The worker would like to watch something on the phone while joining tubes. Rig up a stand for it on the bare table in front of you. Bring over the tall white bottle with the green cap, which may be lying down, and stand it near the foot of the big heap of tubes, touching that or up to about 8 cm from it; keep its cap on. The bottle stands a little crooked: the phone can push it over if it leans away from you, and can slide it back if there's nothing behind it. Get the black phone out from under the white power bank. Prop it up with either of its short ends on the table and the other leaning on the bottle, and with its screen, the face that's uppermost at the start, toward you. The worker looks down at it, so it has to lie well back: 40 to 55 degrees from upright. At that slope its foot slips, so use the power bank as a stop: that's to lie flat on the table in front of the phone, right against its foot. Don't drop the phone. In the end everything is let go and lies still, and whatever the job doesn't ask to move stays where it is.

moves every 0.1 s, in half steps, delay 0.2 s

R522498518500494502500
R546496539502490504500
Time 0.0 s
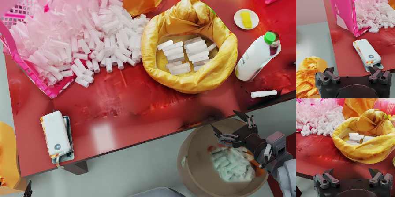C569 R560722318455557569584500554090e600680177 L402724267496560580600499506090e447672127

R585494570503486506500
R604496584501482508500e603486608
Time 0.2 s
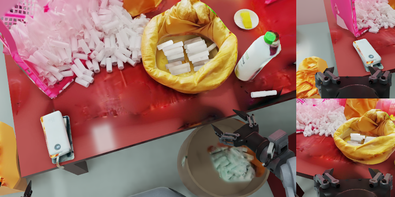C569 R563721321452556568582501557090e604681181 L402724267496560580600499506090e447672127

R620496596501482506500e605474622
R619498591501480508500
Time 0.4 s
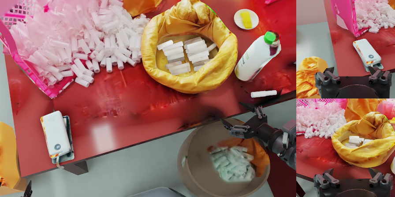C569 R575720331443553563576504565090e616679194 L402724267496560580600499506090e447672127

R619496591501482508500
R619498593501482508500
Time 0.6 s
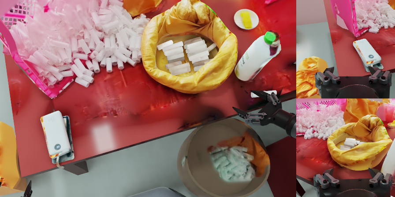C569 R585719340436550558570506571090e624677207 L402724267496560580600499506090e447672127

R617498593501482510500
R619500591499484510500
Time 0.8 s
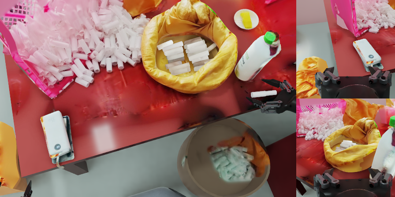C569 R593718347431548555565507576090e629675218 L402724267496560580600499506090e447672127

R600504583499486508500
R578508575500490504500e502456647
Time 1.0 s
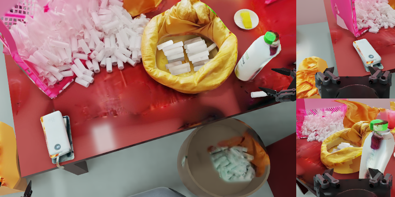C569 R603717355425545549558509581090e633671234 L402724267496560580600499506090e447672127

R533518552e496472592
R502522534
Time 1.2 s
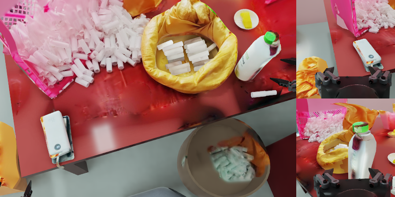C569 R611718364422543545554510584090e634666250 L402724267496560580600499506090e447672127

R489516513
R495504506
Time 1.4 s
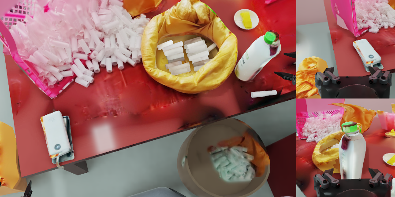C569 R611719367422543545554510583090e633666254 L402724267496560580600499506090e447672127

hold
hold
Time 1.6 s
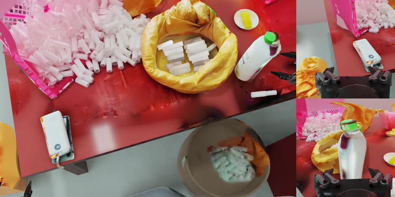C569 R610720367422543545554510583090e633666254 L402724267496560580600499506090e447672127

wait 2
R491508507500498502500
R480514514
R465522522
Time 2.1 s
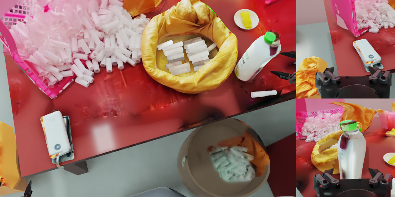C569 R610720368422543545554510584090e632667255 L402724267496560580600499506090e447672127

R457526529e492508515
R453526529e492506515
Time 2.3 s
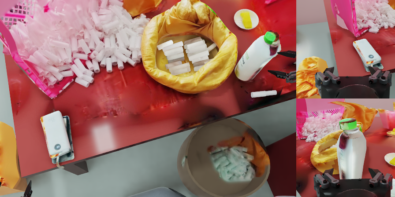C569 R606723371422543545554511584090e631669258 L402724267496560580600499506090e447672127

R453526523
R460518520
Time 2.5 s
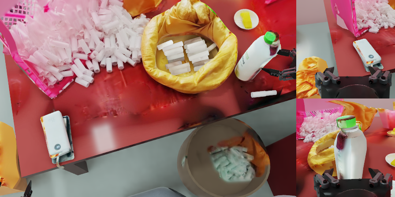C569 R602725373422543545554511584090e630670259 L402724267496560580600499506090e447672127

R464514514
R477508512
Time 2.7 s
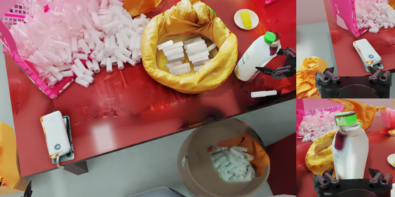C569 R598728375422543545554511584090e629671261 L402724267496560580600499506090e447672127

R481506508
R489504505500500500465e504492502
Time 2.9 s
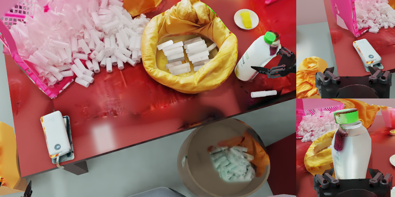C569 R596729376421543545554511584090e628672261 L402724267496560580600499506090e447672127

R494500501500500500465e506490501
R498500500500500498475
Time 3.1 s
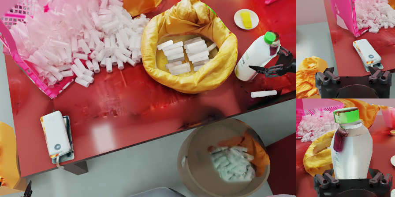C569 R595729377421542545554511584081e628672262 L402724267496560580600499506090e447672127

R498498500502500500477
R500498500502500500477
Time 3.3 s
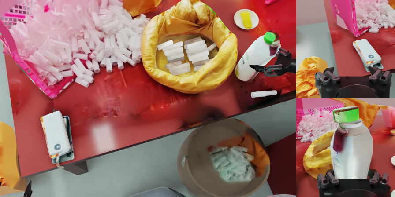C569 R595729377422543545554511584079e628671262 L402724267496560580600499506090e447672127

R500498500500500500477
hold
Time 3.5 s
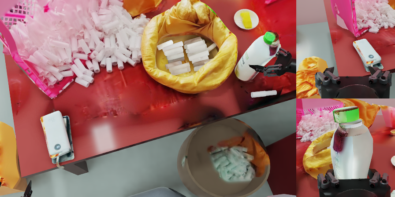C569 R595729377422543545554510584079e628671262 L402724267496560580600499506090e447672127

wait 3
R502474496
R505448494
R511408493
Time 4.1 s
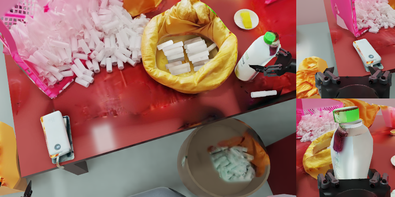C569 R595727376422544545554511583079e630669260 L402724267496560580600499506090e447672127

R511386491
R483386486502502500490
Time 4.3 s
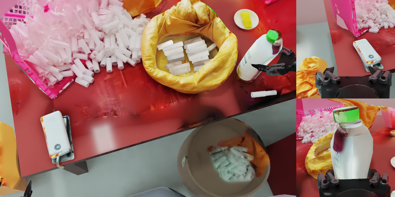C569 R596721376422543545554512583079e632665259 L402724267496560580600499506090e447672127

R456394483502508500490
R405442472502512500490e520476424
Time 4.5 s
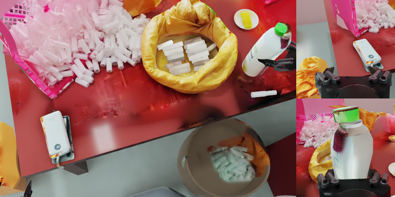C569 R597709375423543547557511582079e636657254 L402724267496560580600499506090e447672127

R370478472502516500490e503534418
R351496464500516502490
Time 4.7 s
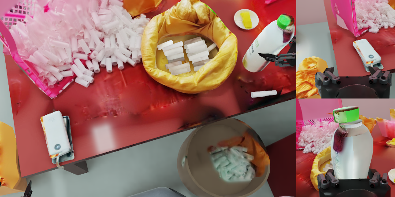C569 R590702375427543552562510578079e638654248 L402724267496560580600499506090e447672127

R352488470504518502490
R352484472504518502490
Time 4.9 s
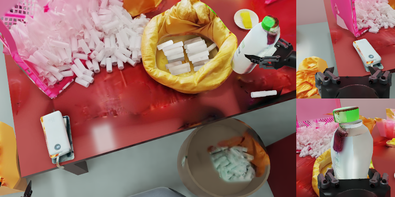C569 R573704371432544559569511571079e637660239 L402724267496560580600499506090e447672127

R350490470502518502490
R348494469502518502490
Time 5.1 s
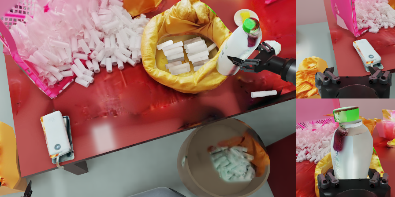C569 R564703370437544564574510567079e636664236 L402724267496560580600499506090e447672127

R348488469504516504490
R350490472504516504490e481536548
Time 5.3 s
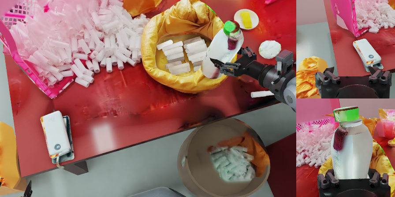C569 R547705367444544570580510559079e634670236 L402724267496560580600499506090e447672127

R352494474502518502490e466552569
R350502478502520502490
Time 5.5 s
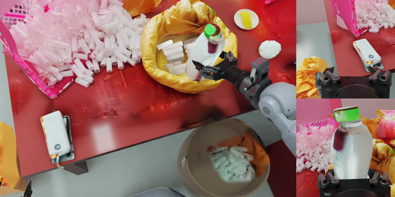C569 R537705366448544573584510553079e632673240 L402724267496560580600499506090e447672127

R347506481502522504490
R348514490501522506490e363632574
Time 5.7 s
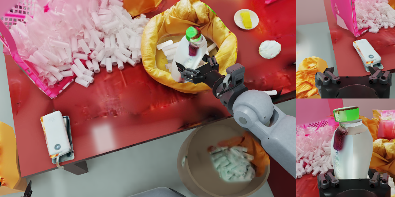C569 R521707364458544579590509543079e622687248 L402724267496560580600499506090e447672127

R353520498504524504490e348612570
R362534509502528502490
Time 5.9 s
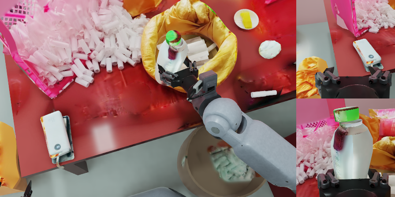C569 R510709363463544582592510537079e612696253 L402724267496560580600499506090e447672127

R362546511500528504490
R384542512500524502490e351548536
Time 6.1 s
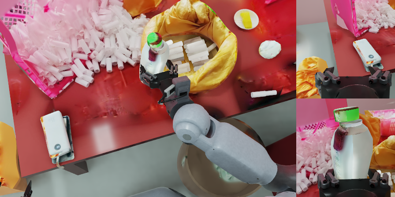C569 R493713364474543587597509524079e590709259 L402724267496560580600499506090e447672127

R406540512500520500490e381524535
R438526513502516500490
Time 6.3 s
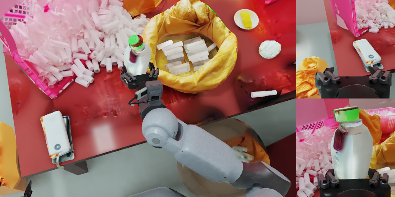C569 R484717364480543588598510518079e579713262 L402724267496560580600499506090e447672127

R453520507500510500490
R479508506500506500490
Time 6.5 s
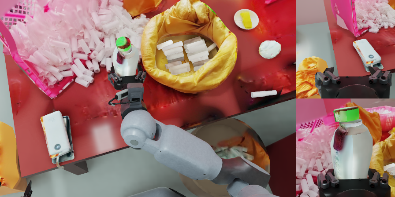C569 R477720365485543589599510512079e570715264 L402724267496560580600499506090e447672127

R489498505e494496515
R500494504e504494515
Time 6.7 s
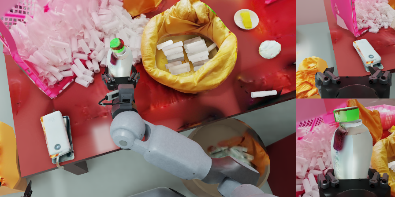C569 R475722366487543589599510510079e566715265 L402724267496560580600499506090e447672127

R500494504
R500496502
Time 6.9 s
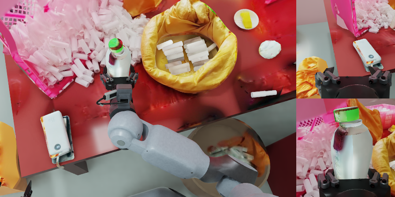C569 R475721366487543589599510509079e565715266 L402724267496560580600499506090e447672127

R500494502
R500494502
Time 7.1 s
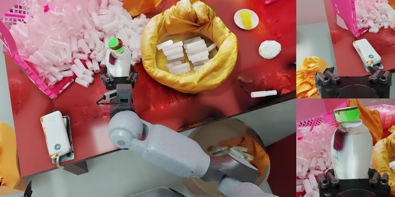C569 R475722366487543589599510509079e566715266 L402724267496560580600499506090e447672127

R498494502
R498494502
R498494502
R498494502
R498494502
R500496502
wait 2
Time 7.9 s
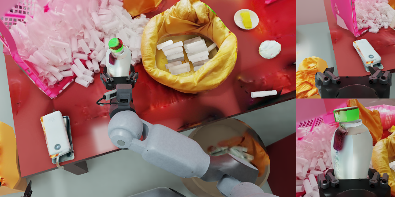C569 R475721366487543589599510509079e566715266 L402724267496560580600499506090e447672127

R498506504
R497514506
R497526508
R497534510e508492515
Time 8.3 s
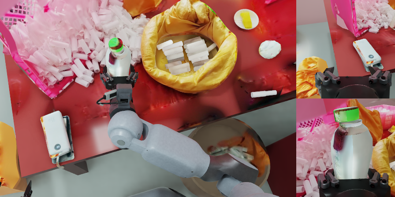C569 R474723367487543590599511509079e566715266 L402724267496560580600499506090e447672127

R499534508e512492517
R502526504
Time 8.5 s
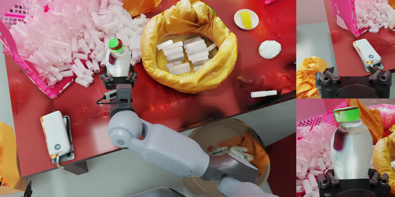C569 R474726368487543590599511509079e567714268 L402724267496560580600499506090e447672127

R500518502
R502514500
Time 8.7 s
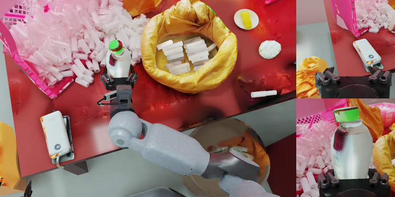C569 R474728368487543590599511509079e567714268 L402724267496560580600499506090e447672127

R504508500
R502504500e507494511
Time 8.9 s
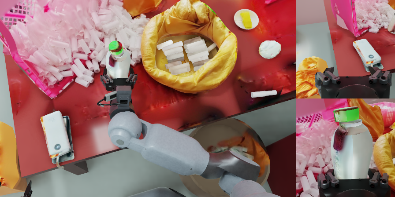C569 R474729368487543590599511509079e567714268 L402724267496560580600499506090e447672127

Re505494511
hold
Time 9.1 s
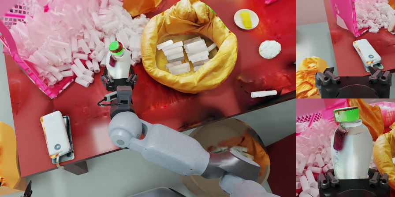C569 R474729368487543590599511509079e568713269 L402724267496560580600499506090e447672127

hold
hold
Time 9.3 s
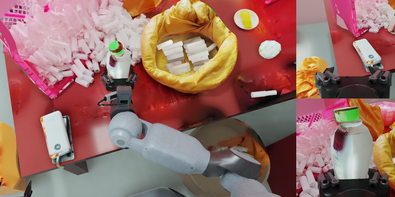C569 R474729368487543590599511509079e568713269 L402724267496560580600499506090e447672127

hold
R502502500500500500514 L508502519490496499500
R502502500500500500512 L514506536480492496500
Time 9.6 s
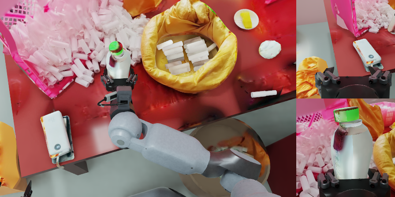C569 R474729368487543590599511509079e568713269 L401725267495562579600499507090e446673128

R500502500500500500510 L533498570473490493500e235420552
L541508585463488492500e142374626
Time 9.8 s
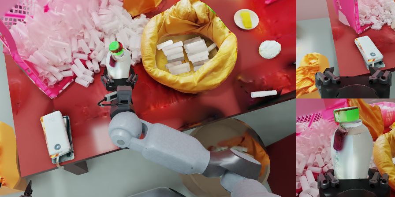C569 R474729368487542590599511509088e568713269 L402725272493566575599498512090e435673130

R502494480e510496505 L555532590447486492500e127384727
R506486460e514498498 L562550595433482491500e155388829
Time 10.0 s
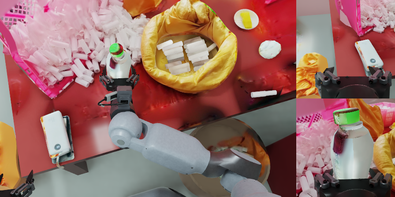C569 R475729368487542590599511509089e569713270 L405723280493569572599494515090e413668137

R505474436 L554562596422480496500e260512858
R507470418 L525574581411476504500e344540877
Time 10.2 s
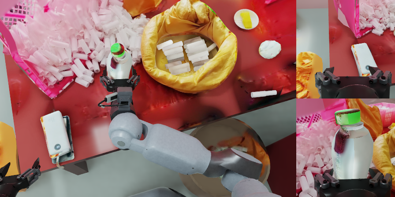C569 R475727365488542590599511509089e570713269 L412723289497572569598488517090e398668149

R533474421498482498500 L504570571412478511495e408546852
R562480432498468496500e632474454 L502560575416486513495e427504842
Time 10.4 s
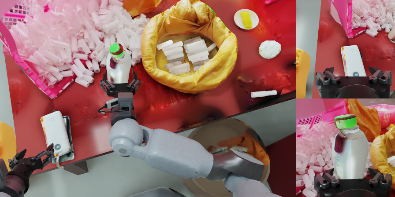C569 R477723356485542589599510511089e574713266 L418729298499582558595483526089e385674171

R599488456499458492500e690430458 L503540569430494515495e442468797
R602492465499450494500 L495522564444496516500e455444751
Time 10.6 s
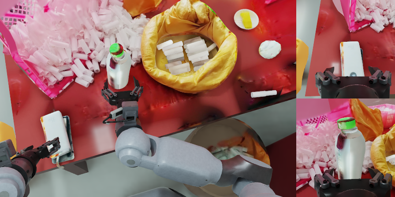C569 R484722350474543586597508525089e590708262 L420735302498590544594486532086e381677190

R619490477501450492500 L483506544462498518500e465432675
R613494474499448492500 L479496528480500514500e477438598
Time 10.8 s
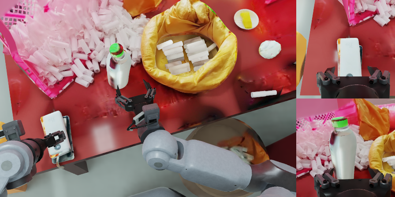C569 R492721348463544582592507538089e606698261 L421737305497594533594491534085e378675203

R615496476499448490500 L485496512495500508500
R619500479499450488500e589252492 L496502500
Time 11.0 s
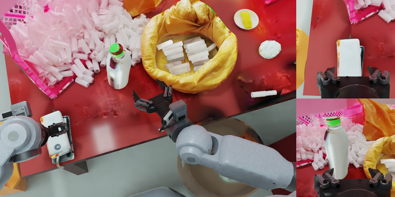C569 R502720345448544573583506556089e625676259 L419736309492596525594499534084e376670215

R621506479499450488500e542266505 Le489470507
R623510481499450488500 Le485462508
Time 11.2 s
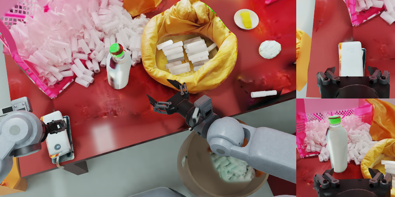C569 R515718341433546558567504574089e637645259 L419737309491597525594500534084e375667217

R632514486500452486500 L494500499
R626510488499452488500e480396520
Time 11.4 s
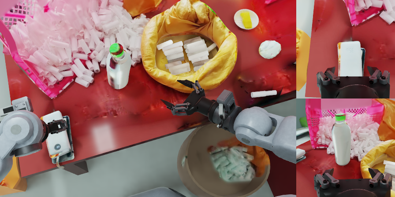C569 R526719338424548544551502586089e638628259 L419737309491596525594500534084e374664218

R612508492501460490500e481432524
R593508496501466490500 Le487464507
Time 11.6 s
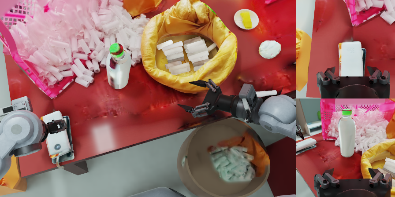C569 R535718336420549533538501592089e637620261 L419737309491597525594500534084e374664218

R567508493499478494500 Le485456508
R550504503500486496500 L492498499
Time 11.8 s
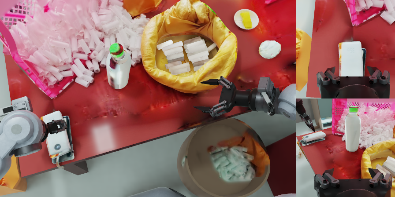C569 R544719334417552521525500597089e635616262 L420737309492597525594499534084e373661219

R524504499498492498500
R511504505
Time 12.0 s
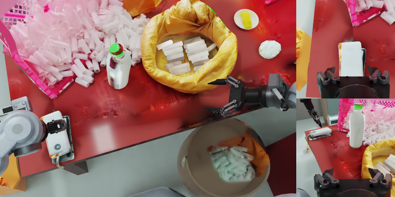C569 R549719334417553516519499598089e635617262 L419737309491597525594500534084e372658219

R502504500
R502504500
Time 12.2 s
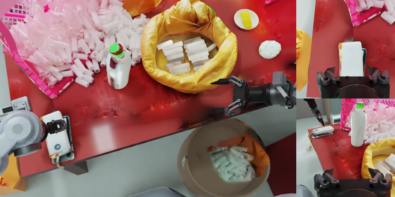C569 R550719335417553516519499598089e636617262 L419737309491597525594500534084e372658219

R502504498
R502504498
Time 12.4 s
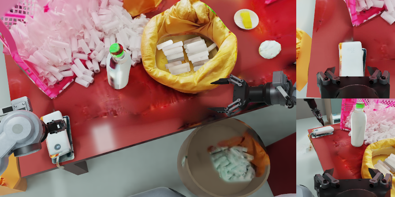C569 R550719335417553516519500598089e636617262 L419737309491597524594500534084e372658219

R502504498
R502504498
R502504498
R502504498
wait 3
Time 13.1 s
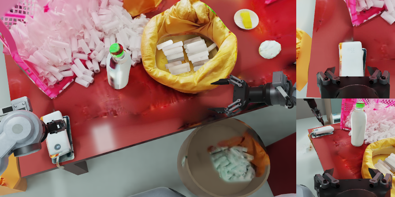C569 R550719334417553516519500598089e636617262 L419737309491597524594500534084e372658219

hold
L502514502
L502530504500498500500
L504548500500496498500
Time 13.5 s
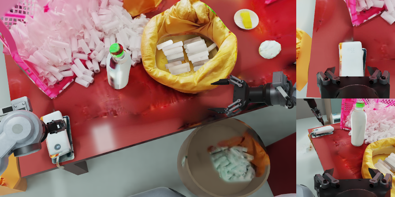C569 R550719334417553516519500598089e636617262 L418738309491596525594500535084e372659219

L504556500e501496512
L502548498e500488516
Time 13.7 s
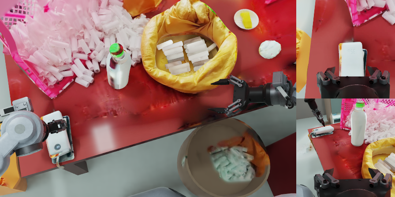C569 R550719334417553516519500598089e636617262 L419743310491596525593499536084e373659220

L496534500
L500522500
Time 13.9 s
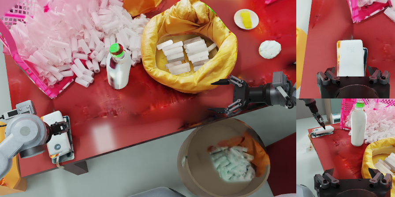C569 R550719334417553516519500598089e636617262 L419747309491596525593499536084e373658221

L502516498
L504510498498500500470
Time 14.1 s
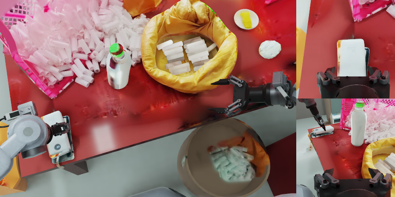C569 R550719334417553516519500598089e636617262 L418749310491596525593499536084e373658221

L502504500498500500470e499492510
L502502500500500500479e499490508
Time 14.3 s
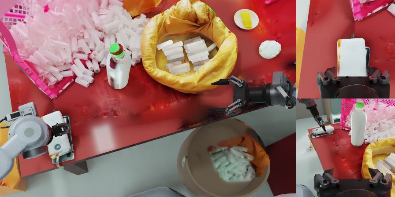C569 R550719334417553516519500598089e636617262 L419750309491597524593500536074e373658222

L502502500500500500483
L502502498500500500483
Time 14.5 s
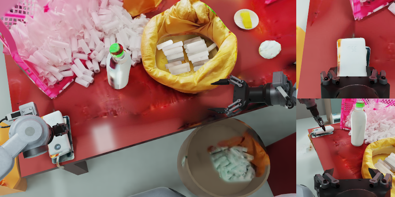C569 R550719334417553516519500598089e636617262 L419750310491597524593500536072e373658222

L502502498500500500483
hold
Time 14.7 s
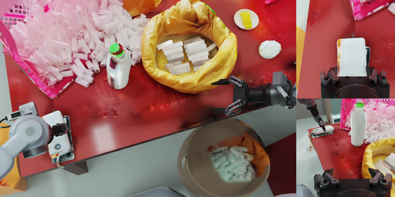C569 R550719334417553516519500598089e636617262 L419750310491597524593500537072e373658222

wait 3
L504478500
L508456501500504500490
L539454510502528500490
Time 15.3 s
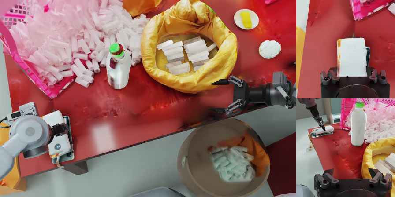C569 R550719334417553516519500598089e636617262 L419750308491597523593500537072e372657222

L569462517504548500490
L589482516502556500490e507484543
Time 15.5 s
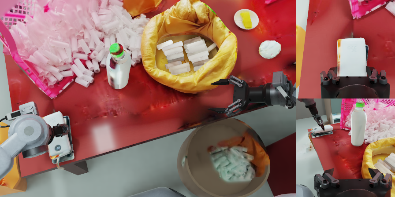C569 R550719334417553516519500598089e636617262 L421745309493597524596500530072e372656223

L591494516502558500490e509482551
L585498515502558502490
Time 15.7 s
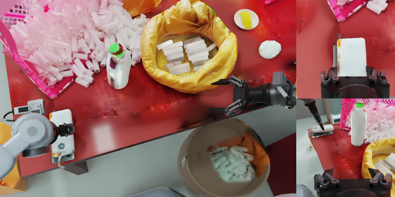C569 R550719334417553516519500598089e636617262 L433744310500597525600499504072e373655228

L583498513500556500490
L577498512502556502490
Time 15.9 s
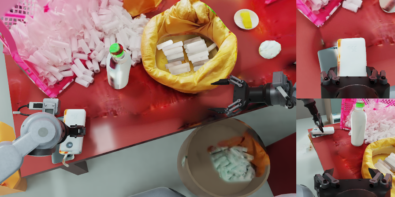C569 R550719334417553516519500598089e636617262 L444744311506597525599498484072e374647236

L569498515503556506490
L575500512502556504490e554404596
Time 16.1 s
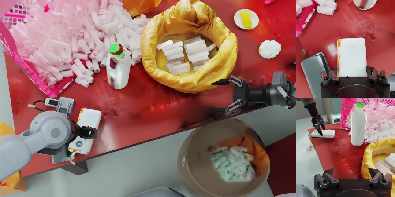C569 R550719334417553516519500598089e636617262 L450744312510596525595498469072e376641242

L577500514502556504490e563414591
L572498518502556504490
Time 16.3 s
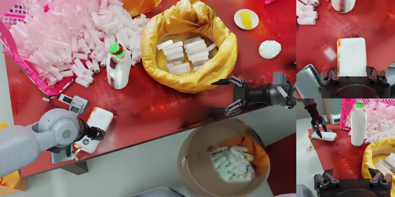C569 R550719334417553516519500598089e636617262 L461745312516596521584498445072e383629254

L577500516502556502490
L579500517502554502490
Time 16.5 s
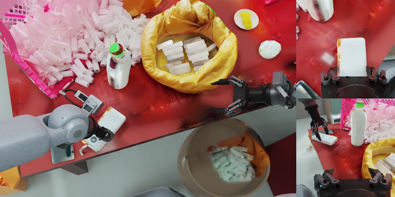C569 R550719334417553516519500598089e636617262 L470745313519597518570499429072e389625262

L581500517502554502490e581458567
L569500517502546500490e580454559
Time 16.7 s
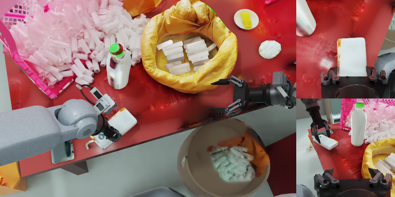C569 R550719334417553516519500598089e636617262 L478746314522597513555499416072e396621269

L552498520502538502490
L534498516502528502490
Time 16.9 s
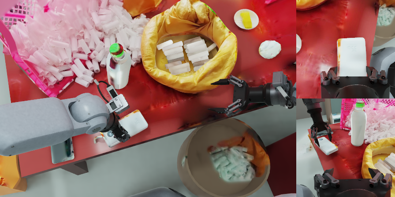C569 R550719334417553516519500598089e636617262 L484746314525596510543499410072e402619273

L531496513502520500490
L513496511502508500490e535472514
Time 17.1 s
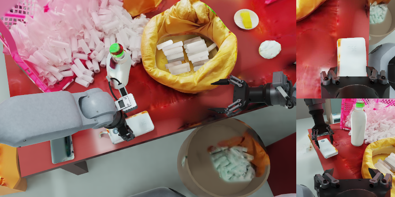C569 R550719334417553516519500598089e636617262 L489746315525597507532499405072e408616277

L505496511e525474509
L497496510
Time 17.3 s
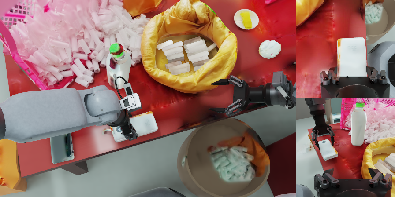C569 R550719334417553516519500598089e636617262 L490746316525597506530499404072e411614278

L499496506
L503494506
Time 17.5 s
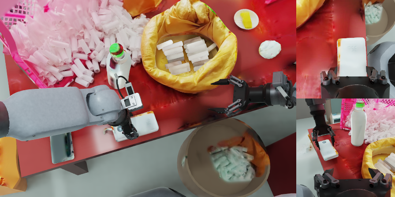C569 R550719334417553516519500598089e636617262 L489747316525597507530499404072e412613278

L503494506
L503494506
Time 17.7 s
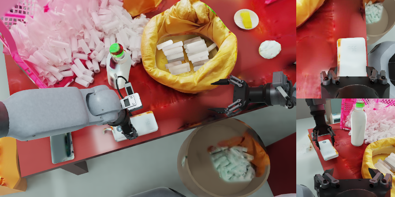C569 R550719334417553516519500598089e636617262 L490747316525597507530500405072e412614279

L504494504
L504494504
L504496504
L504496504
L504496502
L504496502
L504506504
L504516504
L504526502
L502530502e523504513
L502524502e523498513
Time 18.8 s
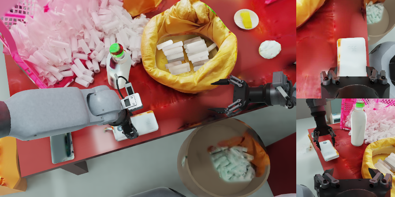C569 R550719334417553516519500598089e636617262 L490750316525597507530499405072e413615280

L498516504
L497506506502500500515
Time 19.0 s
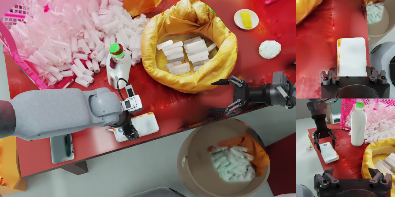C569 R550719334417553516519500598089e636617262 L490752316525597507529499404072e415615281

L502502504500500500515
L500502500500500500513
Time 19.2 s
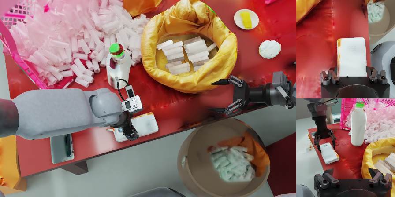C569 R550719334417553516519500598089e636617262 L490752317525596508530500404073e415615281

hold
hold
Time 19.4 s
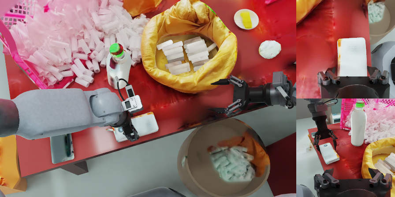C569 R550719334417553516519500598089e636617262 L490753317525596508530500404086e415615281

hold
hold
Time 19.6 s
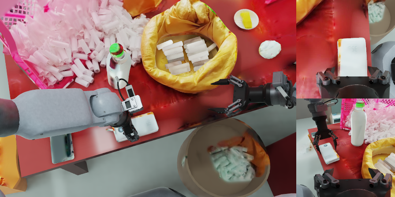C569 R550719334417553516519500598089e636617262 L490752317525597507530500404086e415615281

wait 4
L500470500
L500442500
L478422502498484502500
L452422497496470504500
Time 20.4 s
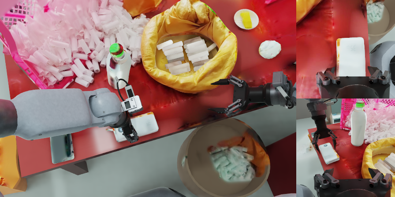C569 R550719334417553516519500598089e636617262 L489746316525597507532499405086e413611279

L430456492494458503500e464452460
L423486490493450505500e471466467
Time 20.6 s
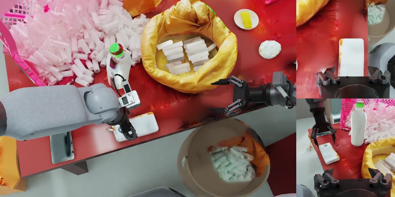C569 R550719334417553516519500598089e636617262 L485741316523597508540498409086e411607276

L409506484491448507500
L411504482491450507500
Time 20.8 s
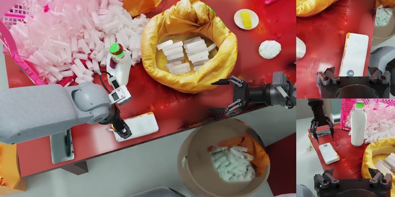C569 R550719334417553516519500598089e636617262 L475739315519598510560496420086e406603271

L411504484491448505500e479478474
L415504485491448505500e490470477
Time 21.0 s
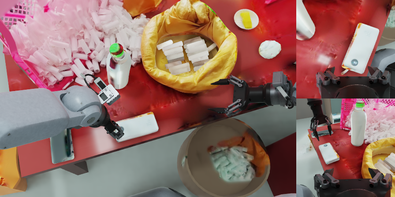C569 R550719334417553516519500598089e636617262 L466740313516598509575495434086e403602268

L409504488491448507500
L411504488491450507500
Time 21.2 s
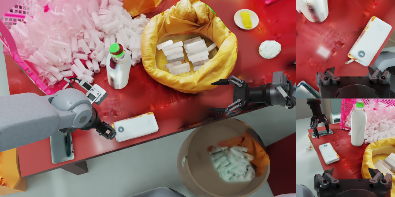C569 R550719334417553516519500598089e636617262 L460740312513599509584494445086e401601266

L411504488491448505500e490480479
L413504491493448505500e494478481
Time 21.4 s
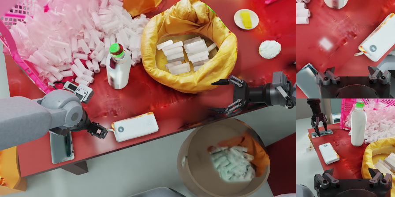C569 R550719334417553516519500598089e636617262 L449741309509599507594494467086e399598263

L406504492493448509500
L409504490491448507500
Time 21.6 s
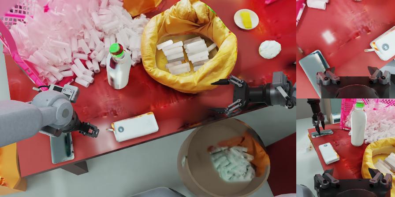C569 R550719334417553516519500598089e636617262 L440742308505600505599496485086e398597261

L422502494493454505500
L434502497496462504500
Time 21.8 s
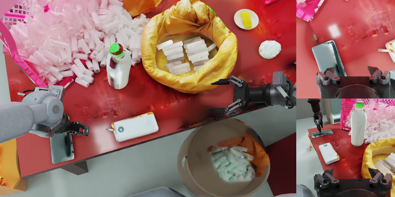C569 R550719334417553516519500598089e636617262 L432742306502600502600497503086e396597259

L454500499498474504500e478512482
L464500502498480504500e476514483
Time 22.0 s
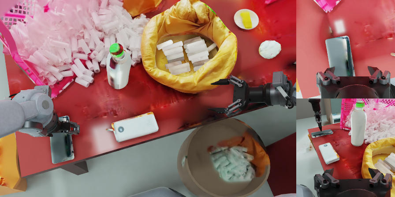C569 R550719334417553516519500598089e636617262 L427742306502600501599498513086e395597258

L490500503500490500500
L500498504
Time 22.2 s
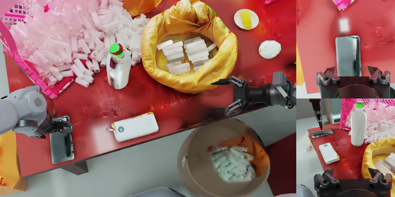C569 R550719334417553516519500598089e636617262 L423743305500600500598500521086e393598256

L502498502
L502498504
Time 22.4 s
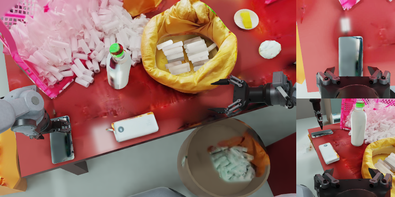C569 R550719334417553516519500598089e636617262 L423743305500600500598500522086e392599256

L502498504
L502498504
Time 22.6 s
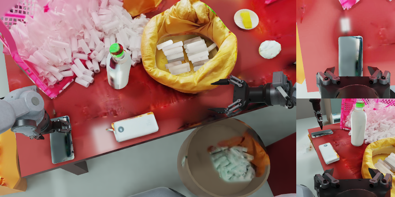C569 R550719334417553516519500598089e636617262 L423743305500600500598500522086e392599256

L502498504
L502498504
L502498502
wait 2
L502514502
L502528502
L502544498498502500500
L502550498e485552510
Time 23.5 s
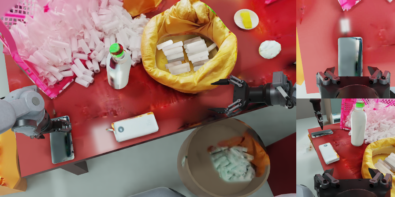C569 R550719334417553516519500598089e636617262 L423745306500600501598500522086e392600257

L500544498e481550504
L502536498
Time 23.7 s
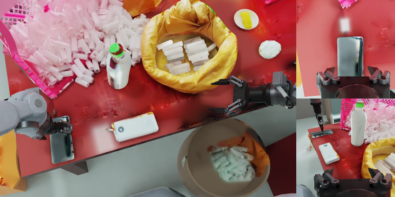C569 R550719334417553516519500598089e636617262 L423751306499600500598500521086e391606258

L502522500
L502516500
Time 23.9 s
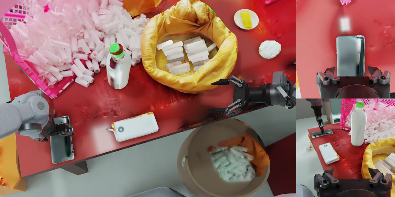C569 R550719334417553516519500598089e636617262 L423753306500600500598500521086e390608259

L502508500500500500468e490516495
L500504500500500500468e491512493
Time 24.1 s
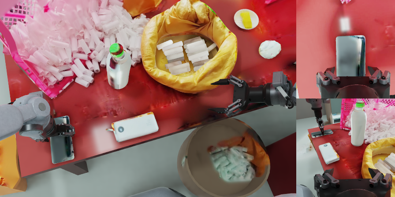C569 R550719334417553516519500598089e636617262 L423755306500600500598500521082e390610259

L502502498500500498477
L502502498500500500481
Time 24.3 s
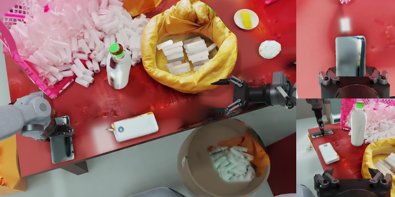C569 R550719334417553516519500598089e636617262 L423755306500600500598500521074e389611259

L500502498500500500481
L500502498500500500481
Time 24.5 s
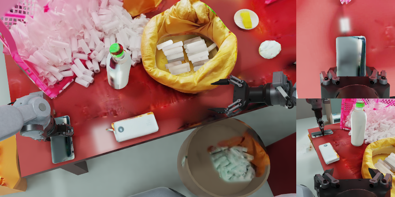C569 R550719334417553516519500598089e636617262 L423755306500600501598500521074e389611258

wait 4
L502480498
L502458498
L515426506506500501490
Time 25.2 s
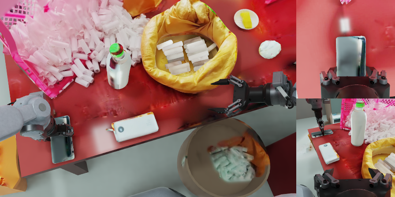C569 R550719334417553516519500598089e636617262 L423753305500600500598500521074e389609257

L531408511514500503490e479464453
L576418520529498507490e481486468
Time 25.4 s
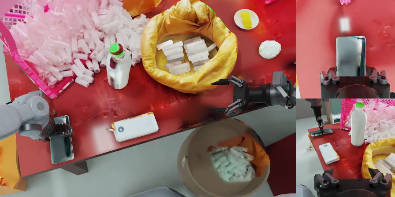C569 R550719334417553516519500598089e636617262 L424746306498600503598501522074e387606254

L616436529541498508490
L638452523543502509490
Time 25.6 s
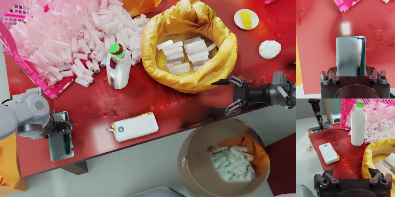C569 R550719334417553516519500598089e636617262 L428740309495599512597502524074e387605253

L634458529545502511490e531546564
L629468538545500511490e547572584
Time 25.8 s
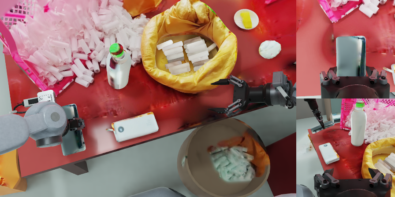C569 R550719334417553516519500598089e636617262 L444733314489594533597502526074e390606257

L634480547544498507490
L626488564543500511490
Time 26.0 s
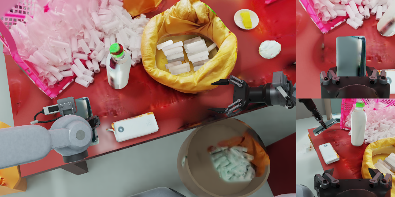C569 R550719334417553516519500598089e636617262 L452730317486588545596502527074e395610264

L615496575543500513490
L593500572537498510490e613574573
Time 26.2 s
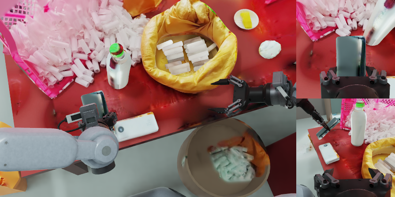C569 R550719334417553516519500598089e636617262 L468728326481577562596500528074e411616278

L572502562531498509490e581582547
L548506541522494504490
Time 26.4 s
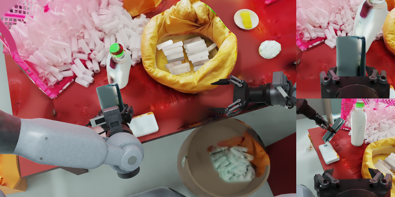C569 R550719334417553516519500598089e636617262 L476728332479569570596501528074e419622283

L541502533516498504490
L516500520508498503490e513530505
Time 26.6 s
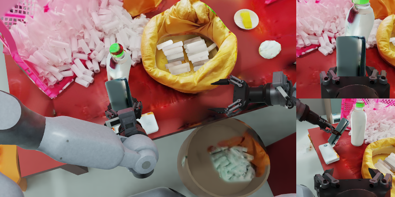C569 R550719334417553516519500598089e636617262 L482728337477561575595500530074e428628288

L503500508e492526497
hold
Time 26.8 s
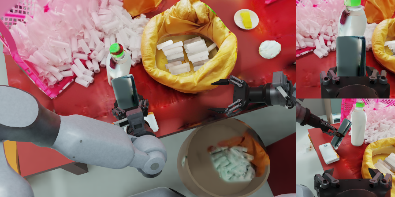C569 R550719334417553516519500598089e636617262 L484728339476559577596500530074e429630288

L500496502
L500496502
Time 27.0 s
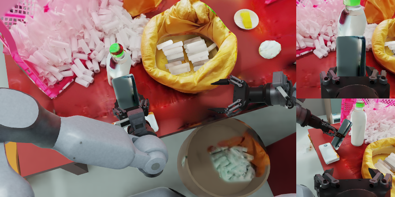C569 R550719334417553516519500598089e636617262 L483729338476560576595500530074e428632288

L500496502
L500496502
L500498502
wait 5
L497508506
L497518508
L495532508496500500490e471554489
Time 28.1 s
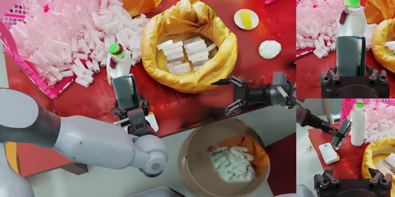C569 R550719334417553516519500598089e636617262 L483729339476559577595500530074e428632288

L493542507492500499490e462568484
L491544505489498495490
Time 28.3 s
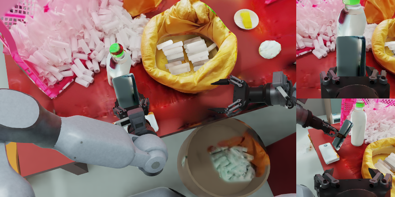C569 R550719334417553516519500598089e636617262 L483731340477560577596500529074e426637287

L499534506489500495490
L498522504488498497490
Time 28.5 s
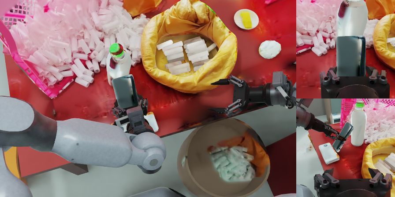C569 R550719334417553516519500598089e636617262 L482736340477563574596500529074e423641286

L498516502490498497490e481524488
L500508502494500497490e481522490
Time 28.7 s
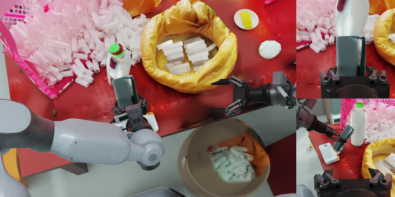C569 R550719334417553516519500598089e636617262 L482739340477567571595501530074e422643285

L498508500494500497490
L502504500
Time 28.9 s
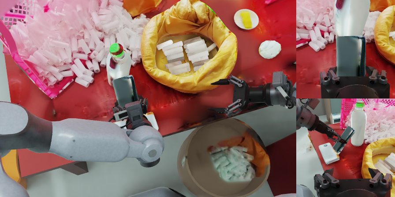C569 R550719334417553516519500598089e636617262 L482740341478569569595500530074e420645284

hold
hold
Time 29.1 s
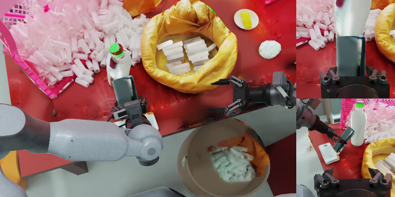C569 R550719334417553516519500598089e636617262 L482740341479569569596500530074e419646284

hold
L500502500500498500516
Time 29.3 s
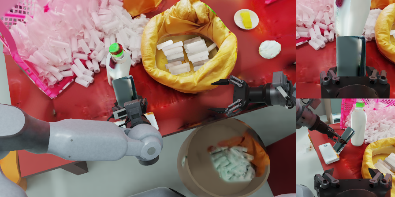C569 R550719334417553516519500598089e636617262 L482740341479569569596500530074e419646284

L500500500500498500516
L502500500500500500514
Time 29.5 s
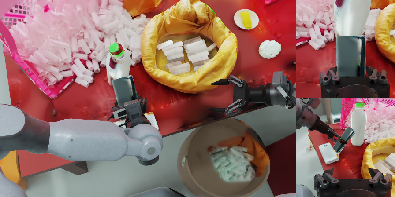C569 R550719334417553516519500598089e636617262 L482740341478569569595500530080e419646284

hold
hold
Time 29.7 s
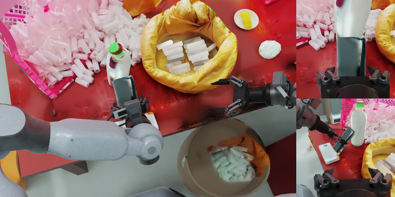C569 R550719334417553516519500598089e636617262 L482740341478569569595500530089e419646284

hold
hold
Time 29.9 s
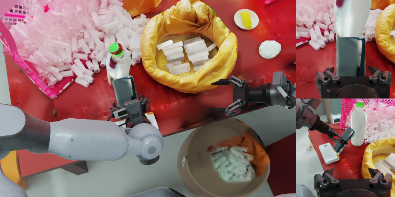C569 R550719334417553516519500598089e636617262 L482740341478569569595500530089e419646284

L503484488
L506468481
L511442471
L512428463
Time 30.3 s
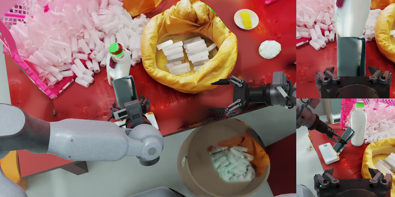C569 R550719334417553516519500598089e636617262 L483736338478570568595501530089e419643284

L514432465
L511442471
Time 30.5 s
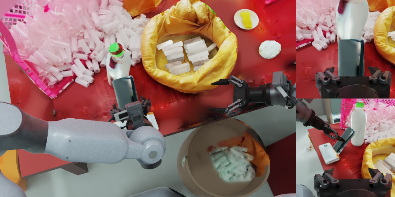C569 R550719334417553516519500598089e636617262 L483730335478570568595501530089e419640284

L508456481
L505468487
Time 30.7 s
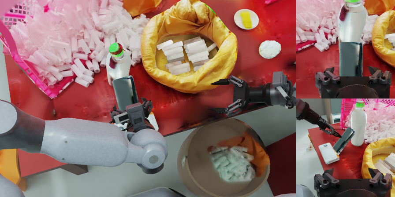C569 R550719334417553516519500598089e636617262 L485725332478570568595500531089e420635285

L501488492
L500496498
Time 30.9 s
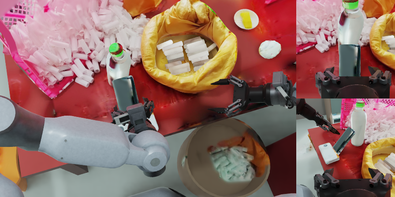C569 R550719334417553516519500598089e636617262 L485721331478570568595500530089e421630285

hold
hold
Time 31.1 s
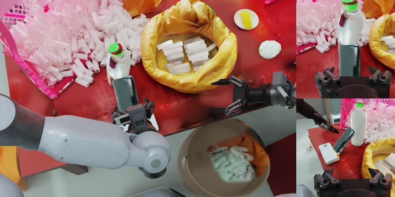C569 R550719334417553516519500598089e636617262 L486721331479569569595500530089e422629286

hold
hold
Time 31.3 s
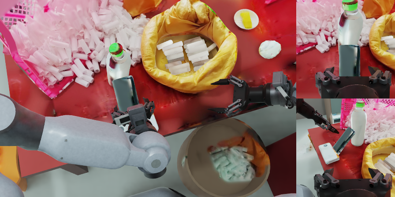C569 R550719334417553516519500598089e636617262 L486721331478570569595500530089e422629286

hold
hold
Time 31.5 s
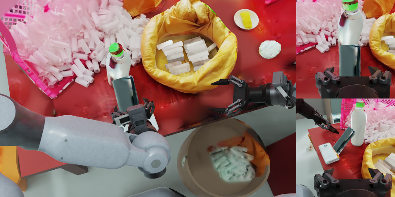C569 R550719334417553516519500598089e636617262 L486721331478570569595500530089e422629286

hold
hold
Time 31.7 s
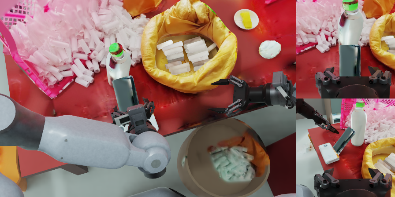C569 R550719334417553516519500598089e636617262 L485721331478569569595500530089e422629286

hold
hold
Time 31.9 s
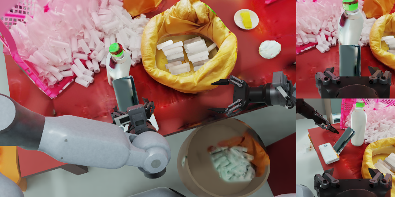C569 R550719334417553516519500598089e636617262 L485721331478569569595500530089e422629286

hold
hold
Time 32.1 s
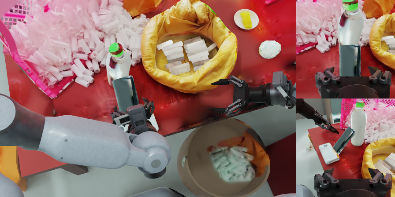C569 R550719334417553516519500598089e636617262 L485721331478569569595500530089e422629286

hold
hold
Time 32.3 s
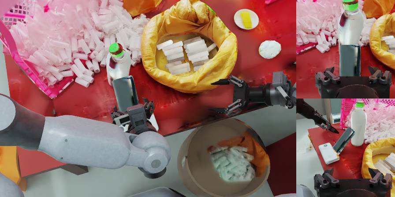C569 R550719334417553516519500598089e636617262 L485721331478569569595500530089e422629286

done
